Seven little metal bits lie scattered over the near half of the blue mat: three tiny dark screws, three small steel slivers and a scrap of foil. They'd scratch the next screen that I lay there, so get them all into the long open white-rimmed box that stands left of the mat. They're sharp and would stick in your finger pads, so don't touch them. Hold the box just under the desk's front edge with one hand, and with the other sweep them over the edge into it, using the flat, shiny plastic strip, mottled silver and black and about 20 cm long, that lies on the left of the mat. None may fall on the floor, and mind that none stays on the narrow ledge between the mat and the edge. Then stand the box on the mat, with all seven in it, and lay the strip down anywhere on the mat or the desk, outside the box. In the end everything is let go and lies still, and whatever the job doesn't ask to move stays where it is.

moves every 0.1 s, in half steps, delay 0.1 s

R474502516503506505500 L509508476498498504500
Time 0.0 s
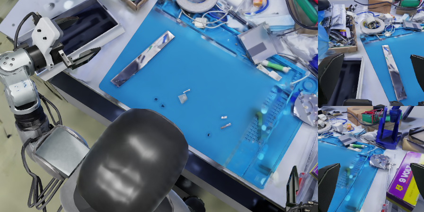C577 R576704261516527595598504483082e532714210 L461709335579529554557494418082e436719274

R448504530506510510500 L519518451495496508500
R429504541507512512500 L526522435494496513500
R450500529502508508500 L519510455497498511500e491498454
R449502531502508508500 L520510457497498511500e490494452
R442504536504512510500 L526514447495498508500
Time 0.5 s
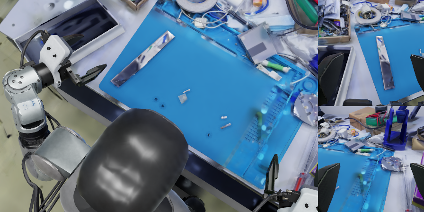C577 R567705267521524595596512476082e525717211 L464713326575536555560495420082e435718265

R427506545507512512500e477428355 L533520435494498509500
R427488545513498513500 L531506451
R424478556523500519500 L544496468502504496500
R435486551516506518500 L539506479503498501500
R419498555510504520500 L537524468497498507500
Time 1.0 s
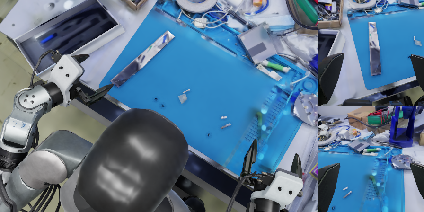C577 R556707274527525593594515469082e525706194 L467719316570547555563496423082e422705250

R443494537513506520500 L532510480
R448500534509506523491 L529516498499498498481
R449502539505506520491 L524532513497496507481
R434508545500498519494 L519548516492496514489e493516554
R450518526495502519500 L505546511491494512500e492504540
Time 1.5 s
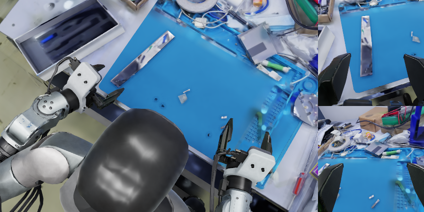C577 R544706285526522594592525469074e545693196 L474724315568550554564498423064e415696254

R456522520492500517489 L500542512490494511484
R463516520491496512490 L503534517493492507484
R464510525494492509494 L506534517494494509491
R472510519494494509500 L500532512494496509500
R479510515496496505500 L499528510494496506500
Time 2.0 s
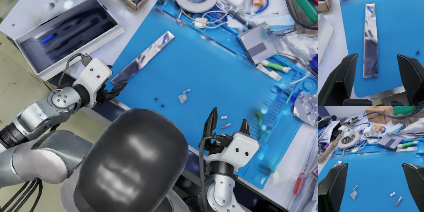C577 R535709291522528594589533469063e549700208 L476732319562557554566499425048e415699262

R484508512496498505500 L498522508496498505500
R487506513e506506525 L498516508496498505500e498496520
R488502512498498504500e507502524 L498514508497498507500e496492521
R490504511 L501512509
R489502509 L501510509
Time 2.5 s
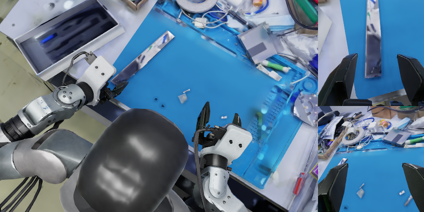C577 R532710294519531593589536470063e550703213 L476736320559561553567500426048e415700267

R490500511499498503500 L500508507498496501500
R494500506 L500504507
L498502504
hold
hold
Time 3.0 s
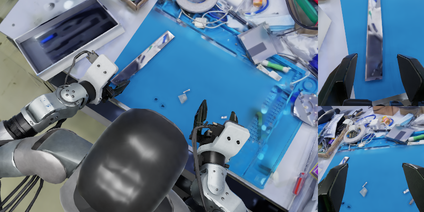C577 R531711295518532593588537470063e550704215 L476738321558562553568499426048e416701268

hold
hold
hold
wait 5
L502518503
L502534508
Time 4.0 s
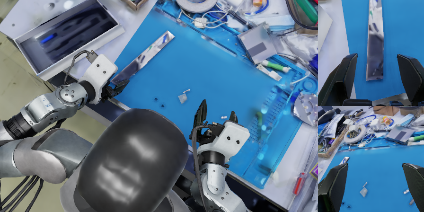C577 R530711295518532593588537471063e550704215 L476738321558562553568499427048e416701268

L506546510
L505548509
L505538504
L503526501
L504510500502502499460
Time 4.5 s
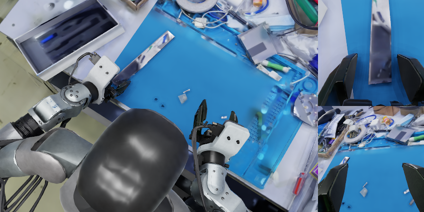C577 R530711295518532593588537471063e550704215 L476746323557562554569499428048e418704268

L504504500502502499460
L504504495500502500466
L504504495500502500474
L502504496498500501474
L502504496498500501474
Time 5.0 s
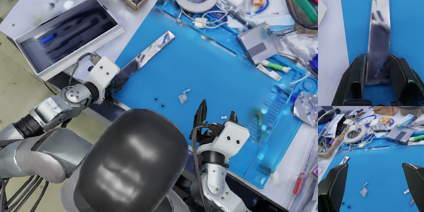C577 R530711295518532593588537471063e550704216 L477747324557561554569500428027e419705268

R486502516498498504495 L506480494
R473506528495494508495 L509454495498500497490
R464516536492492510493 L517446494495498484490
R462526533487492510495 L527448498495494473490
R460524534488494512492 L529460494491490466490
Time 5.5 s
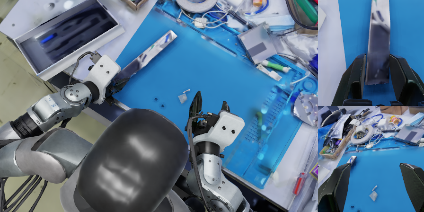C577 R526710301513532594587541474056e549707222 L478742322559561553569495428027e418704268

R460524534488492512494 L531466493489490462490
R463522535487492510492 L533466492489490460490
R464522536489492509495 L534466493488490458490
R462522537490492511493 L533468492488490458490
R461522536490492511495 L533470492488490458490
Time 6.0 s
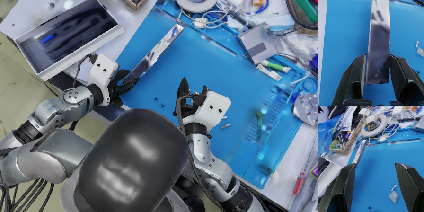C577 R517712309504538592585548476044e545710234 L485736320570549552570469435027e421708263

R459520537490492511492 L533470492488490458490
R459518537490492511495 L533470489487490459490
R462518537490492511492 L531470490489492460490
R464516534492492510495 L530470491489492462490
R472512524494494506500 L523476495492494472490
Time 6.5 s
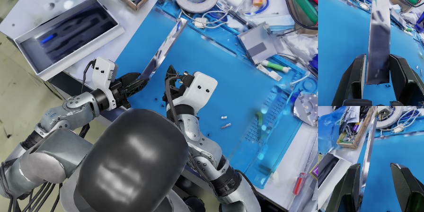C577 R509715318496543590581554478033e540711243 L491731318577533554562444445027e425711258

R484508512497496502500 L524476493492494472490
R493504504 L524478493494494471490
R496502500 L524478493492494472490
R496500500 L516484495496496482490
R496500500 L514484496497498483490
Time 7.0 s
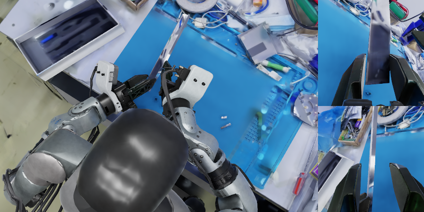C577 R507717320494545589581555478032e539711245 L495728316580522556554431452027e429714254

R496500500 L512484497497498483490
L514482496495496480490
L516480495495496480490
L516482495495496480490
L511486495498498485490
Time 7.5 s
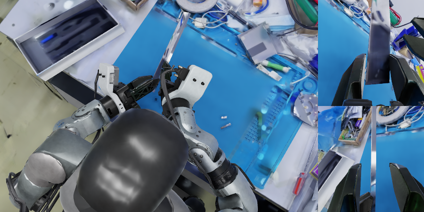C577 R507717320493545589581555479032e539710245 L497726315580516558547423456027e432715252

L508488498499498491490
L504490500
L504492500
L503490501
L503490501
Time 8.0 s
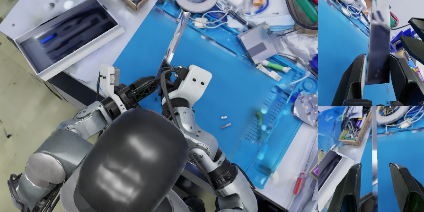C577 R506717320493545589581555479032e539710246 L498726315580514558545421458027e433715252

L503490501
L502494499
hold
hold
hold
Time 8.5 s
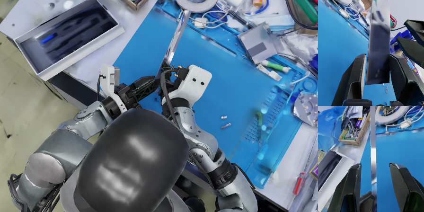C577 R506717320493545589581555479032e539710246 L498725315580513558544421457027e433715251

hold
R501508516
R500514531503502501500
R499520540504504500500
R505520542506506499500
R507514534505504497500
R506510525
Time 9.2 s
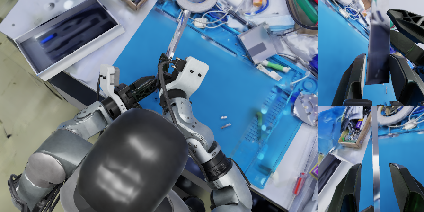C577 R505720326493544590580556479032e536710248 L498725315580513558544421457027e433715251

R504502514503502498468
R501500506502502499468
R504496502502502499482
R508498502
R508498502
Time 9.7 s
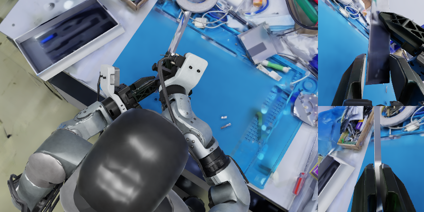C577 R505721328493543590580556479004e535710250 L498725315580513558544421457027e433715251

R508498502
R507498503 L501500502502500499519
R506498501 L501500502502500499519
R506498501 L500500500500500500516
L500506500
L500506500
L500504500
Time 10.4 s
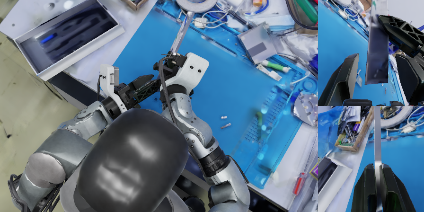C577 R506721328495543590581555478004e535710250 L498724315580512559543421457044e433715251

L500502500
L473498486499498503500
L445494475499496506500
L442486475499496503500
R528506488495500496496 L449478496499488506500
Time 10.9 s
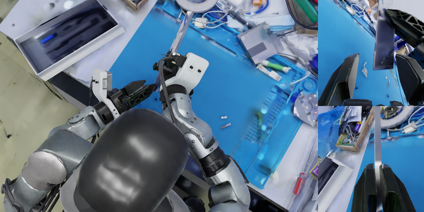C577 R506721328495543590581555478004e536710249 L493726312579517559547421460045e430711248

R555510475492500491496 L449482513496482512500
R565510472490500492496 L449486520493480516500
R554510462487498489496 L447490521492480517500
R547516450482498485496 L445492522492478517500
R543520448480500482496e524496466 L448492518492478517500
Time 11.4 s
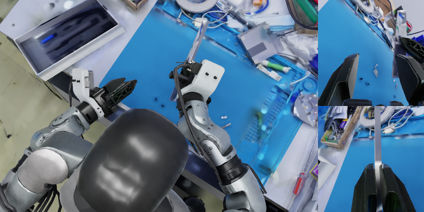C577 R517724322498549587586546476004e543708244 L482724314569527567559425469045e425705244

R541520444480500479496e521496466 L446492519492478517500
R547520443479500478496 L443494521490478518500
R551520445480500479496 L444494520492480517500
R545520444479500480496 L443494521492478517500
R549522442477502479496 L438494522491476520500
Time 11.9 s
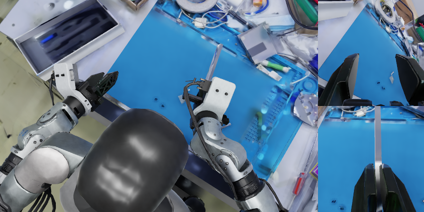C577 R526729310506562578592526472004e549705237 L470723318554540574572432484045e421700245

R545522444480502479496 L443496521492478517500
R547522443480502479496 L440496520492476517500
R551522441479500478496 L435500521491474520500
R548520445480500479496 L440500520491476520500
R548522445477502479496e507492465 L438500522491478520500
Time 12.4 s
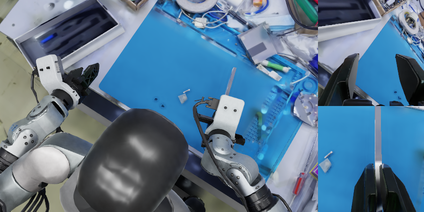C577 R536734297517571568595505470004e554701229 L459723322535552578582442501045e418696247

R551524441477502479496e504492465 L431502521491476520500
R549520446480502479496 L433504520491476520500
R537516468489502486496 L425504523490472522495
R519518488496502493496 L417506525490468525495
R514520496 L405508528489466528494
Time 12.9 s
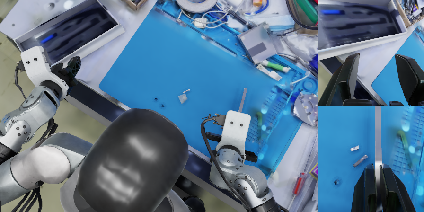C577 R543738287526577558595490472004e555699223 L447724325515562577588456518042e415693251

R511524495 L402510527487464529500
R506520494 L430506520491474520500
R503522493 L436504518494476518500
R503522493 L438504517494478518500
R503522493 L434502519495478519500
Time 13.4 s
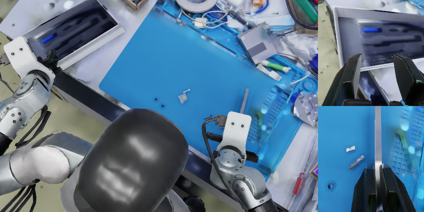C577 R545741287527576559595489471004e554700222 L432727329491569572588472538038e413691256

R503516493 L452498513497484514500
R502516492 L458498512497484511494
R502516492 L462496514499486510494e505514511
R503516493 L462496514499486510500e506518510
R501514494 L463498509497488511500
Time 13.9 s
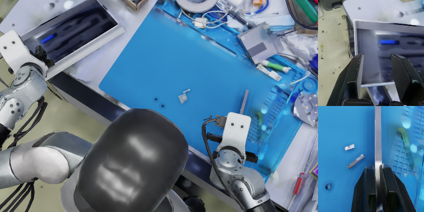C577 R545742287527576559595488471004e554701222 L425728332479571568586481547033e412692260

R502514492 L465498505497490511500
R502514492 L469496507499492510500
R502514492 L470494509501492509500
R502514492 L471494511501492509500e504514507
R502514492 L473494510501492509500e508520505
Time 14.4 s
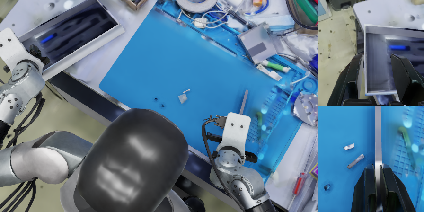C577 R545743287527576559595489471004e554701222 L421729332473572564584486552032e413693262

R502512492 L478492506501494506500
R502510492 L480492503501494506500
R502510492 L483492503502496503500
R500510493 L486492504502496503500
R501508494 L486492504502496503500
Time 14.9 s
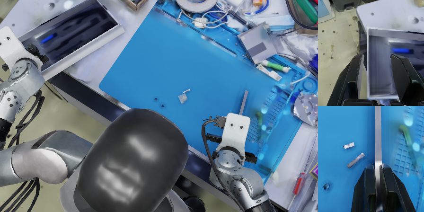C577 R545744287527576558595489471004e554701222 L419729333470572563584488554032e413696262

R501504497 L490494504
R501504497 L492496502
R501504497 L496496500
hold
hold
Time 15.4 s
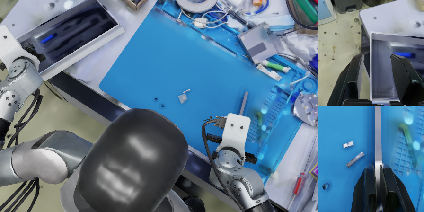C577 R545744287527577558595489470004e553701222 L418728333468571563583489555032e413696262

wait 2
R496502500 L497520502
R491504501 L493542504
R479504504 L489560505500498500500
R469504507 L488564503
R454504509 L491550501e520534495
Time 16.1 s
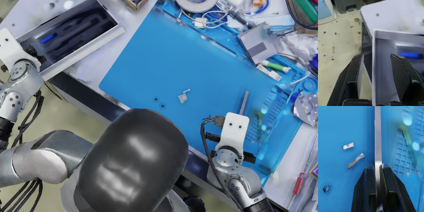C577 R544744287530576558594487468004e552703223 L416734334468570563583488555032e415698262

R448504511 L496536500e517530494
R445504510 L501520497498500501468
R445504510 L499508498498500501468
R444504508 L503506498499502498482
R444504508 L502504499
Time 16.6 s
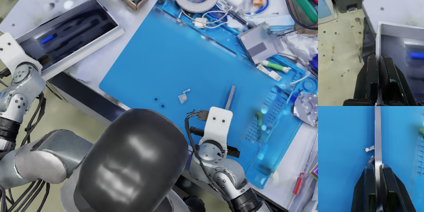C577 R535744291530575558594487468004e548708229 L415740334467570563582488556003e417703262

R444504508 L502504499
R445504510 L501506497
R445504510 L501494497
R445504510e458522523 L501482497
R445504510e454522521 L508462486500510500498
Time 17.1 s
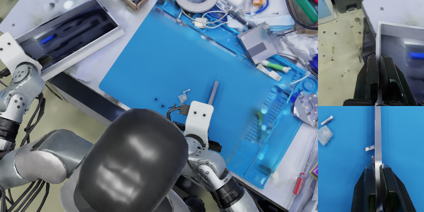C577 R525744294530576558594487468004e542712235 L415739334467570563583489555003e417702261

R445504510 L517446478503524501498e490472469
R457504510 L519454488506522499498e494484475
R458504507 L519468505509514495498
R465504505 L510480513510504496498
R469504503 L508488509505500497498
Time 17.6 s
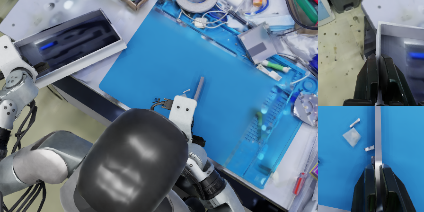C577 R517744296531576558594486468004e534715239 L416734330472572564588492547003e416699257

R481492500 L506488510507500496498
R486478497498494504496e487504501 L506488510505500497498
R501472502499488506496e502498503 L505490509506500499498
R515468512501488506496 L504494507e507514500
R526468519505490504496 L500496504e509514499
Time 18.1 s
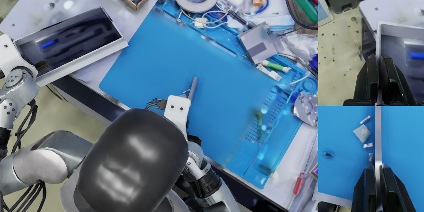C577 R516743296528577557595485473004e532716240 L417733331474571566588489547003e416699257

R513472518503490505496
R511476514503492505496 L493502497
R508478514503492505496
R508480514505494504496
R508478514506494506496
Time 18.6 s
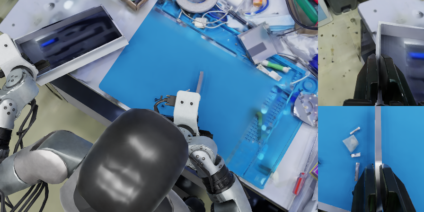C577 R520740298525578558597485479004e537713242 L417733331473570566588489547003e416700257

R508478514506494506496
R508478514505494504496
R502482511505496504496 Le507512500
R499484510505498504496 Le507512500
R498486508505500504496
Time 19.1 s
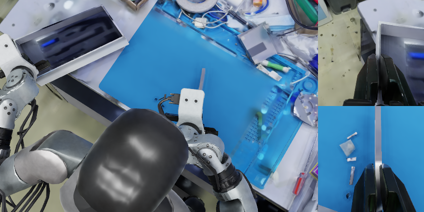C577 R521738299522578559597486482004e539712242 L417733331474570566588488547003e417701257

R500486507
R500486507
R498486508505500504496
R499490506
R499494503
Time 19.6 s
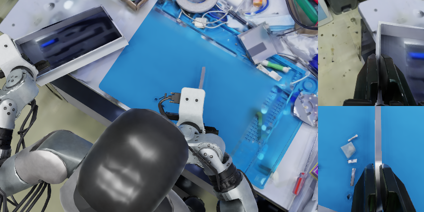C577 R521737300522577560597487482004e539711243 L417733331473570566588489547003e417702257

R499496503
hold
hold
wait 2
R501502509500482500496 L510500489500516500498
R502502518500466500496 L520498479500534500498
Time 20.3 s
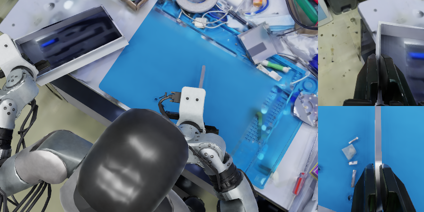C577 R521737300520577561598488483004e540711243 L417733331474570566588489546003e417701257

R505504523499456498496 L530498468500546500498
R503506524499456498496 L534496472501550497498
R503506524499456498496 L534496472502548499498
R506506525499456498496 L533496470502548499498
R505508523498454497496 L531498467502548499498
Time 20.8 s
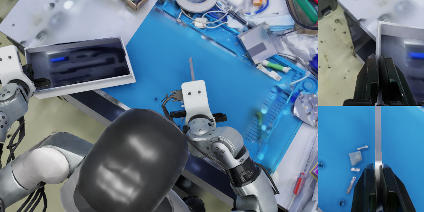C577 R521736305498576565598490515004e548704245 L422733324496571571598489517003e416695249

R503514520497452495496 L530498468500548500498
R503516520498452497496 L530500465499548498498
R504514521501454497496 L530500465499548498498
R506514522501454497496 L527500464499548498498
R506512522500454496496 L529500463499548498498
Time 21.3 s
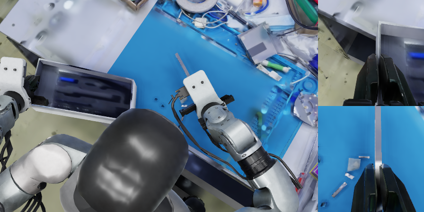C577 R521737310475576560587490548004e553694248 L428732317521570568598489481003e416689243

R509512523500454496496 L531512462499544498498e507492484
R511512522500454496496 L531522462497538499498e509500485
R514512522500456496496 L533548461496528500498
R513512520501458494496 L535564462496522500498
R509510515501470494496 L528560469494512499498
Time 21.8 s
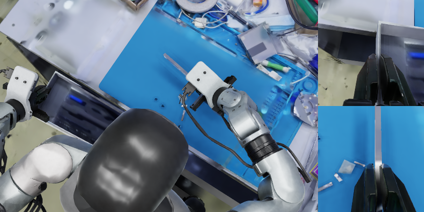C577 R521738315456576548566491575004e554689252 L434736311539570560588490454003e418688241

R512510509501482494496 L529564471494508499498
R511510507500488496496 L530570472493504500498
R510512508500490496496 L532582468493502500498
R509510506501492494496 L524560474493500500498
R511512503501496494496 L527562472493500500498
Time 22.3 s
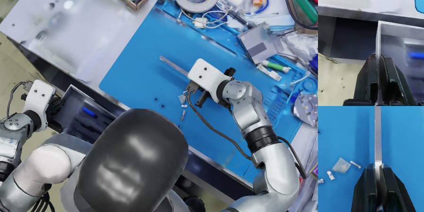C577 R521740317450576542555491583004e552689255 L440750307541571557586490450003e422695240

R510512501 L533566473494502499498
R510516501 L538580470493502497498
R507514500 L527558472494502499498
R507516500 L545540475494502499498
R509520499 L567528480494502499498
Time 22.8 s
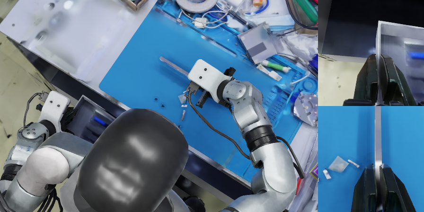C577 R521741318449575542554490583004e551690255 L445762304540572556586491450003e426702240

R509518499 L568522484495502496498
R509518499 L573510486495504496498
R507516500 L574504487496502498498
R507518500 L582498488495502496498e529520494
R509512499e496512498 L558498488495502496498
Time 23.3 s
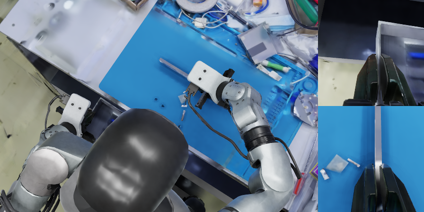C577 R521744318449575542554490583004e550691256 L457765304540573556586491450003e430706240

R511510498 L548498487495504496498
R511508498 L545498489496504498498
R511510498 L550496490497504495498
R511510498 L548496490497502495498
R511508498 L540498489497502495498
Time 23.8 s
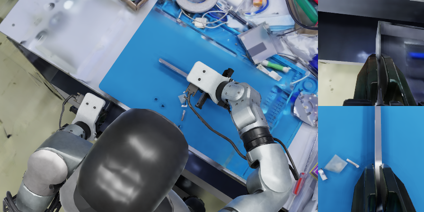C577 R521744318449575542553489584004e550692255 L464765304539573556586492450003e433709240

R511508498 L538498489498502492498
R508508498 L538496489498504492498
R508506498 L536496490498504492498
R507506496 L537496491497504495498
R505506497 L534496491497502495498
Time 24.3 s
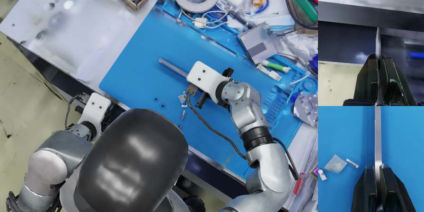C577 R521744318449575542553489584004e550692255 L468765304539573556587492451003e435710240

R505506497 L530496488497502495498
R507506496 L525496487499502494498
R505506497 L522496489499504494498
R505506497 L523494491498504492498
R507506496 L522496489498504492498
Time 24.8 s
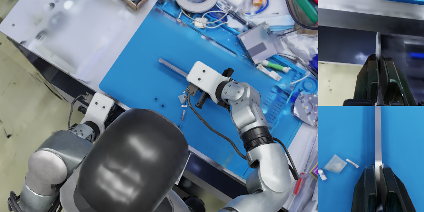C577 R521744318449575542553489584004e550692255 L469765304538574556587493451003e436710240

R505506497 L522496489498504492498
R505506497 L521496492498502492498
R507506496 L513496494
R505506497 L506498499
R507506496
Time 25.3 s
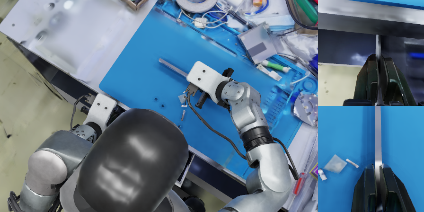C577 R521744318449575542553489584004e550692255 L471764303541573555586490450003e436710240

R508506498
R505506497
R507506496
R502504492
R499504487
R495504477
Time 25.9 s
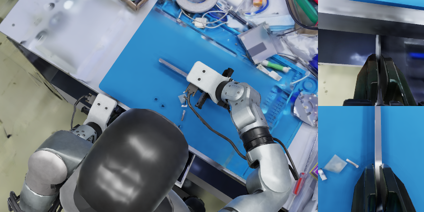C577 R521744318450575542553488584004e550692255 L472764303541573555586489450003e436710240

R490504469
R478504457
R470504451
R462504446495498503496
R458504443496498505496
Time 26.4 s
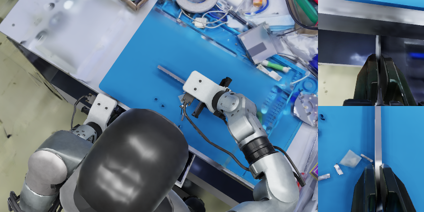C577 R519744312453576544555486583004e553693250 L472764303541573555586489450003e436711240

R456504443494496506496
R456504443494496506496
R456504443494496506496
R457504442495496503496
R458504439495496503496
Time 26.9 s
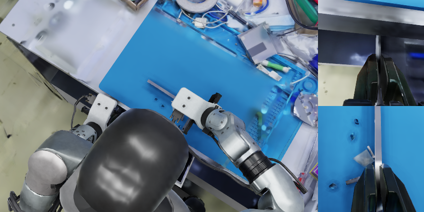C577 R513744303453576545555486582004e555694245 L472764303541573555586489450003e436711240

R458504439495496503496e499518472
R455502434496496505496e498522471
R453502430495496503496
R451504424494496501496
R449504421494496501496
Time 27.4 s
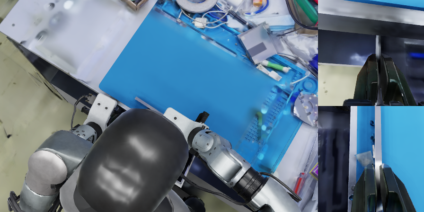C577 R505744292453576545555485582004e555697239 L472764303541573554586489450003e436711240

R454504429493496504496
R462502441493494504496
R482472467496494505496
R497440483500496504496
R528440499506510501496
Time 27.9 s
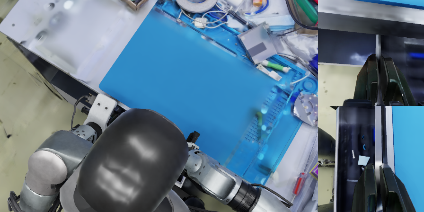C577 R501744281454579541555488583004e554699235 L472764303541573554586489450003e436711240

R551454511511522498496
R569476516513532494496
R571482520515534493496
R546484518511524495496
R548482520513524494496
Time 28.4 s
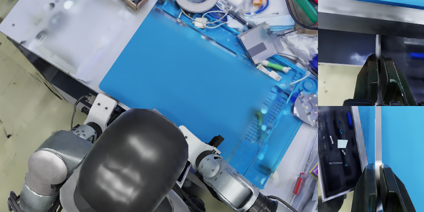C577 R516739282469580552569481570004e558695228 L472764303541573554586489450003e436711240

R556486519515528493496
R549488515511524495496
R553486521513526494496
R562486525515530493496
R553490517513526494496
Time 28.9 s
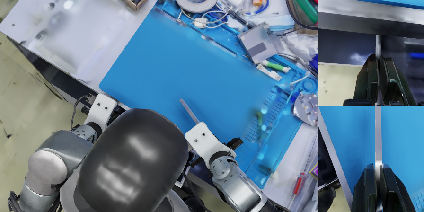C577 R528739284486578561580472554004e558694223 L472764303541573554586489450003e436711240

R552486520513526494496
R550486521515524493496
R554488519512526493496
R533488515510516496496
R527486517511512498496
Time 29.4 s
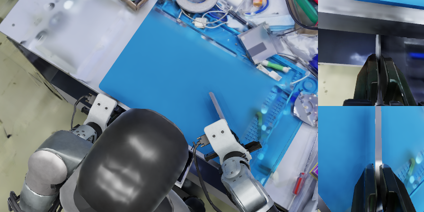C577 R541739286505575565586464535004e557694220 L472764303541573554586489450003e436711240

R522490512509512499496
R526488515511512498496
R521486515510510496496
R516488514509508499496
R515488512509508499496
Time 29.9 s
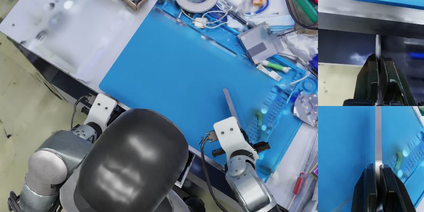C577 R546739287513574566588461527004e557695220 L472764303541573554586489450003e436711240

R515488512507508500496
R511486514509506499496
R508488514509506499496
R503488512507502500496
R499488510507500503496
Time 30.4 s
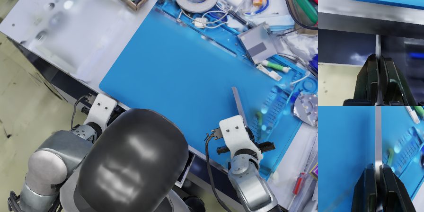C577 R550739288518573566588459522004e557695220 L472764303541573554586489450003e436711240

R496488509506500501496
R496488509507500503496
R496488509507500503496
R496486509508498502496
R495490508
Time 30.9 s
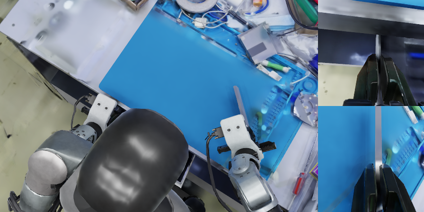C577 R550739288518572567589458520004e557695220 L472764303541573554586489450003e436711240

R496494505
R497498502
hold
hold
hold
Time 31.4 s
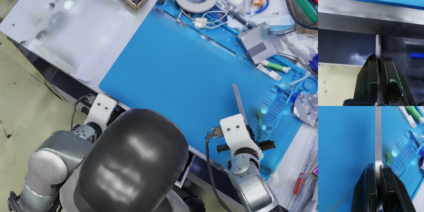C577 R550738289517571569589459520004e557695220 L472764303541573554586489450003e435710240

hold
R500508500 L482502485
R500518500 L463504471
R500524500 L442506463
R495532496 L428506467
R492526495 L441502480
R492526495 L447484495
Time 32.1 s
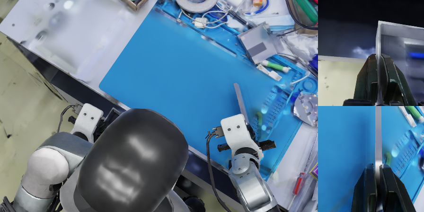C577 R551740290518569570589458519004e556696219 L463765296542573554585488449003e432704236

R492528495 L452466506
R492526495 L461440510
R492520495 L476426510
R492516495 L487418510
R492514495 L491442508
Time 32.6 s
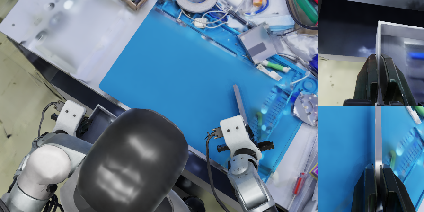C577 R551743290518569570589458519004e556697219 L456754297542572555585488449003e428696234

R492514495 L494442506
R492514495 L494434506
R492516495 L497420507
R492514495 L499442506
R492512495 L514448522
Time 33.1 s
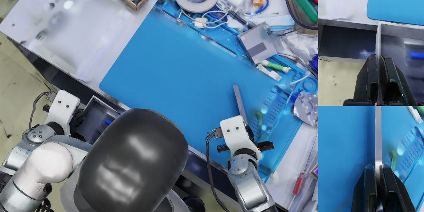C577 R551744290518569570589458519004e555697219 L454741298541574553585489449003e422687237

R491512496 L535434549507496496498
R490512495 L541440543505500492498e451376673
R491510494 L547460558506490487498e485456629
R495506496 L546472582514486489498
R495506496 L550488575509498495498
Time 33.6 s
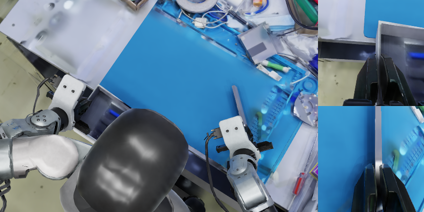C577 R550744290518570570589458519004e555698219 L461732306543574552585488448003e411666265

R495506496 L535500568506498501498
R496504498 L529506574505496504498
R496504498 L528506572506496501498
R498504497 L529508574504494502498
R498504497 L527510575504494502498
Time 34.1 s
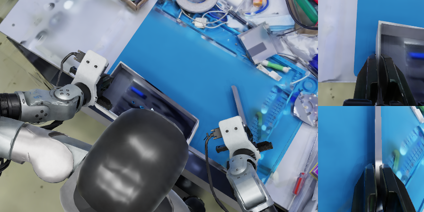C577 R550744290518570570588458519004e555698219 L472732319546572553583487446003e415671284

R499502498 L528508572506494501498
L518508564504492500498
L515508554506492499498
L515500552508492498498e555484539
L518492548510494494498
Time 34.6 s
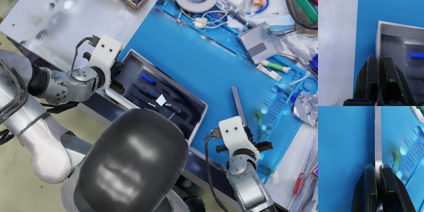C577 R550744290518570570588458519004e555698219 L477737327542575551584489447003e428666300

L521488546512498493498
L521490539513502494498
L519492531512502497497
L514494527511502498498
L509498523509502499498
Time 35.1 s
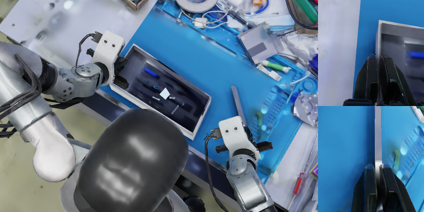C577 R550745290518570569589458520004e555698219 L479739331543573553585487449003e432667303

L507504519507502500497
L503508517507504503497
L500500500500500500497
L500500500500500500497
L499492503
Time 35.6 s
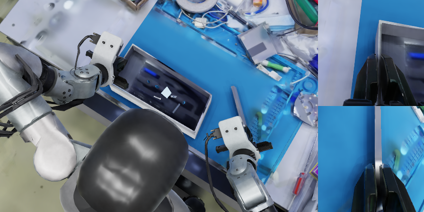C577 R550745290518570569589458520004e555698219 L478739330543572554586484452004e432668303

L505490509
L507492507504506502497e499496498
L508492509506504501497
L506492510506504501497
L506492510
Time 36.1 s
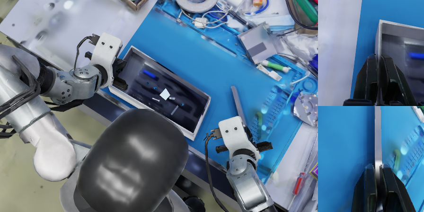C577 R550745290518570569589458520004e555698219 L478739329543574552586484452004e431668302

L507492512504504500497
L507492512
L506492510
L504494507
L501494506
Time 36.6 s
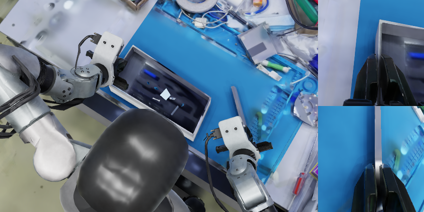C577 R550745290518570569589458520004e555698219 L478739330543574552585485450004e431668303

L501494506
L500496504
L502498503
hold
hold
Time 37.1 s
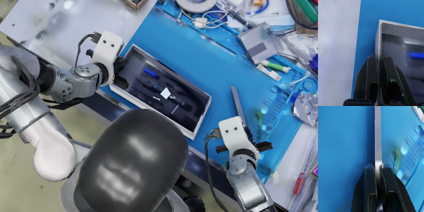C577 R550745290518570569589458520004e555698219 L478738330543573553585485450004e431668302

hold
hold
L500502500504500502497
L500504500507502503497
L501504502509502504497
L498506501509502506497
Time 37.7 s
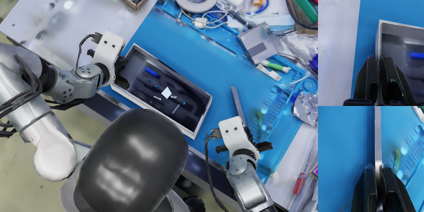C577 R550745290518570569589458520004e555698219 L479738331544572554585487449004e432668303

L494506501506500506497e498510501
L494504501e493508497
L496504500
L496504500
L496504500
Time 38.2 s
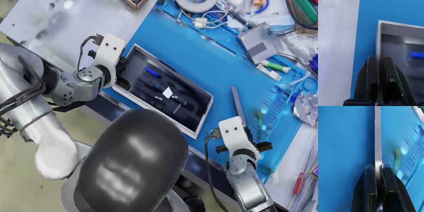C577 R550745290518570569589458520004e555698219 L480739331543570556585489448003e432670303

L494504499
L493504500
L494504499
L494504499
L497504499
L497504499
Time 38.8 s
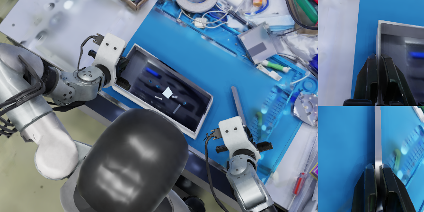C577 R550745290518570569589458520004e555698219 L479739331543570556585489448003e432670303

hold
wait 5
L502496503501502502498
L509492506504506502498
R500500500500500500514 L506492506504506502524
R500500500500500500513 L507492503503504501524
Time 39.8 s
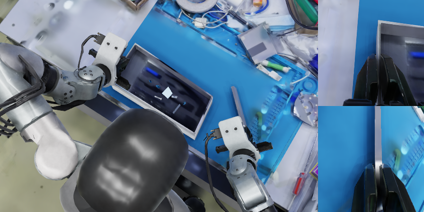C577 R550745289518570569589458520005e555698219 L479739331543571556584492447006e432669304

R501498502500500500510 L508490502502502496517
R503494505 L508492502
R503494505 L510492501
R503494505 L510492501
R503494505 L508494502
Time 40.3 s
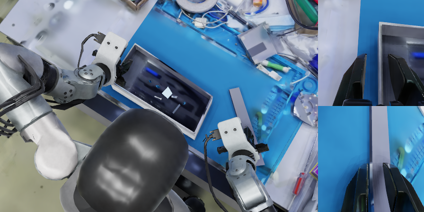C577 R550746289517571568589459521016e555698219 L479739332542571557584493446026e431669303

R502484503502500499519 L501468490
R502476503502500499519 L494442478
R504476502502500499511 L492452475
R511452498 L482452448507504496500
R513434490 L468436433520504490500
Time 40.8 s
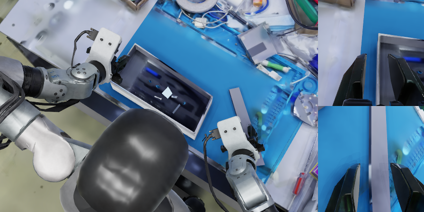C577 R549743289516572568589459522035e556696219 L478730330543568559585491448026e423668296

R513430483 L473444448519502488500
R510444482 L503472467511510498500e484492470
R511458484 L515496486501510502500e506488510
R509466488 L507498496
R508472490 L504496500
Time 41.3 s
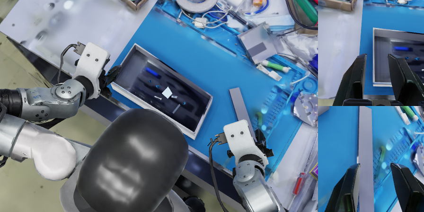C577 R551733285517571568589459521035e558690216 L474722323547561564584492446026e415668284

R507476493
R507480493 L500504496
R507480493
R507480493
R509480495
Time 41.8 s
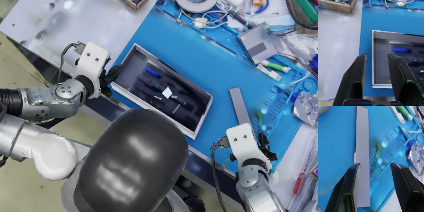C577 R552729282517571568589459521035e558687213 L474722323547561564584492446026e415668284

R506484499
R504488500
R504492502
R506494501
R506494501
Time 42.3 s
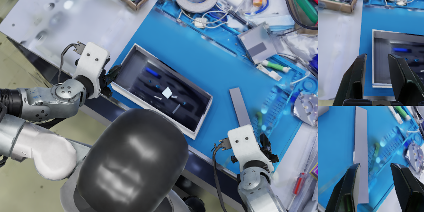C577 R552728282516571568589459521035e559685212 L474722323547561564584492446026e415668284

R506494501
R504496502
hold
hold
hold
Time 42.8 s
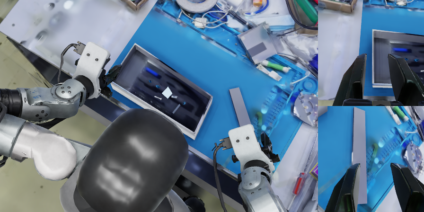C577 R552727282517571569589458521035e559685212 L474722323547561564584492446026e415668284

hold
hold
hold
hold
hold
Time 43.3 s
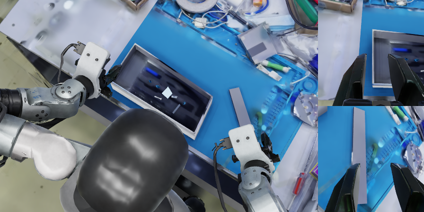C577 R552727282517571569589458521035e559685212 L474722323547561564584492446026e415668284

hold
hold
hold
hold
hold
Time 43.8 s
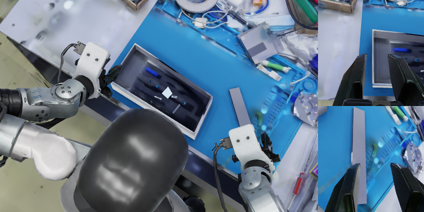C577 R552727282517570569589458521035e559685212 L474722323547561564584492446026e415668284

done
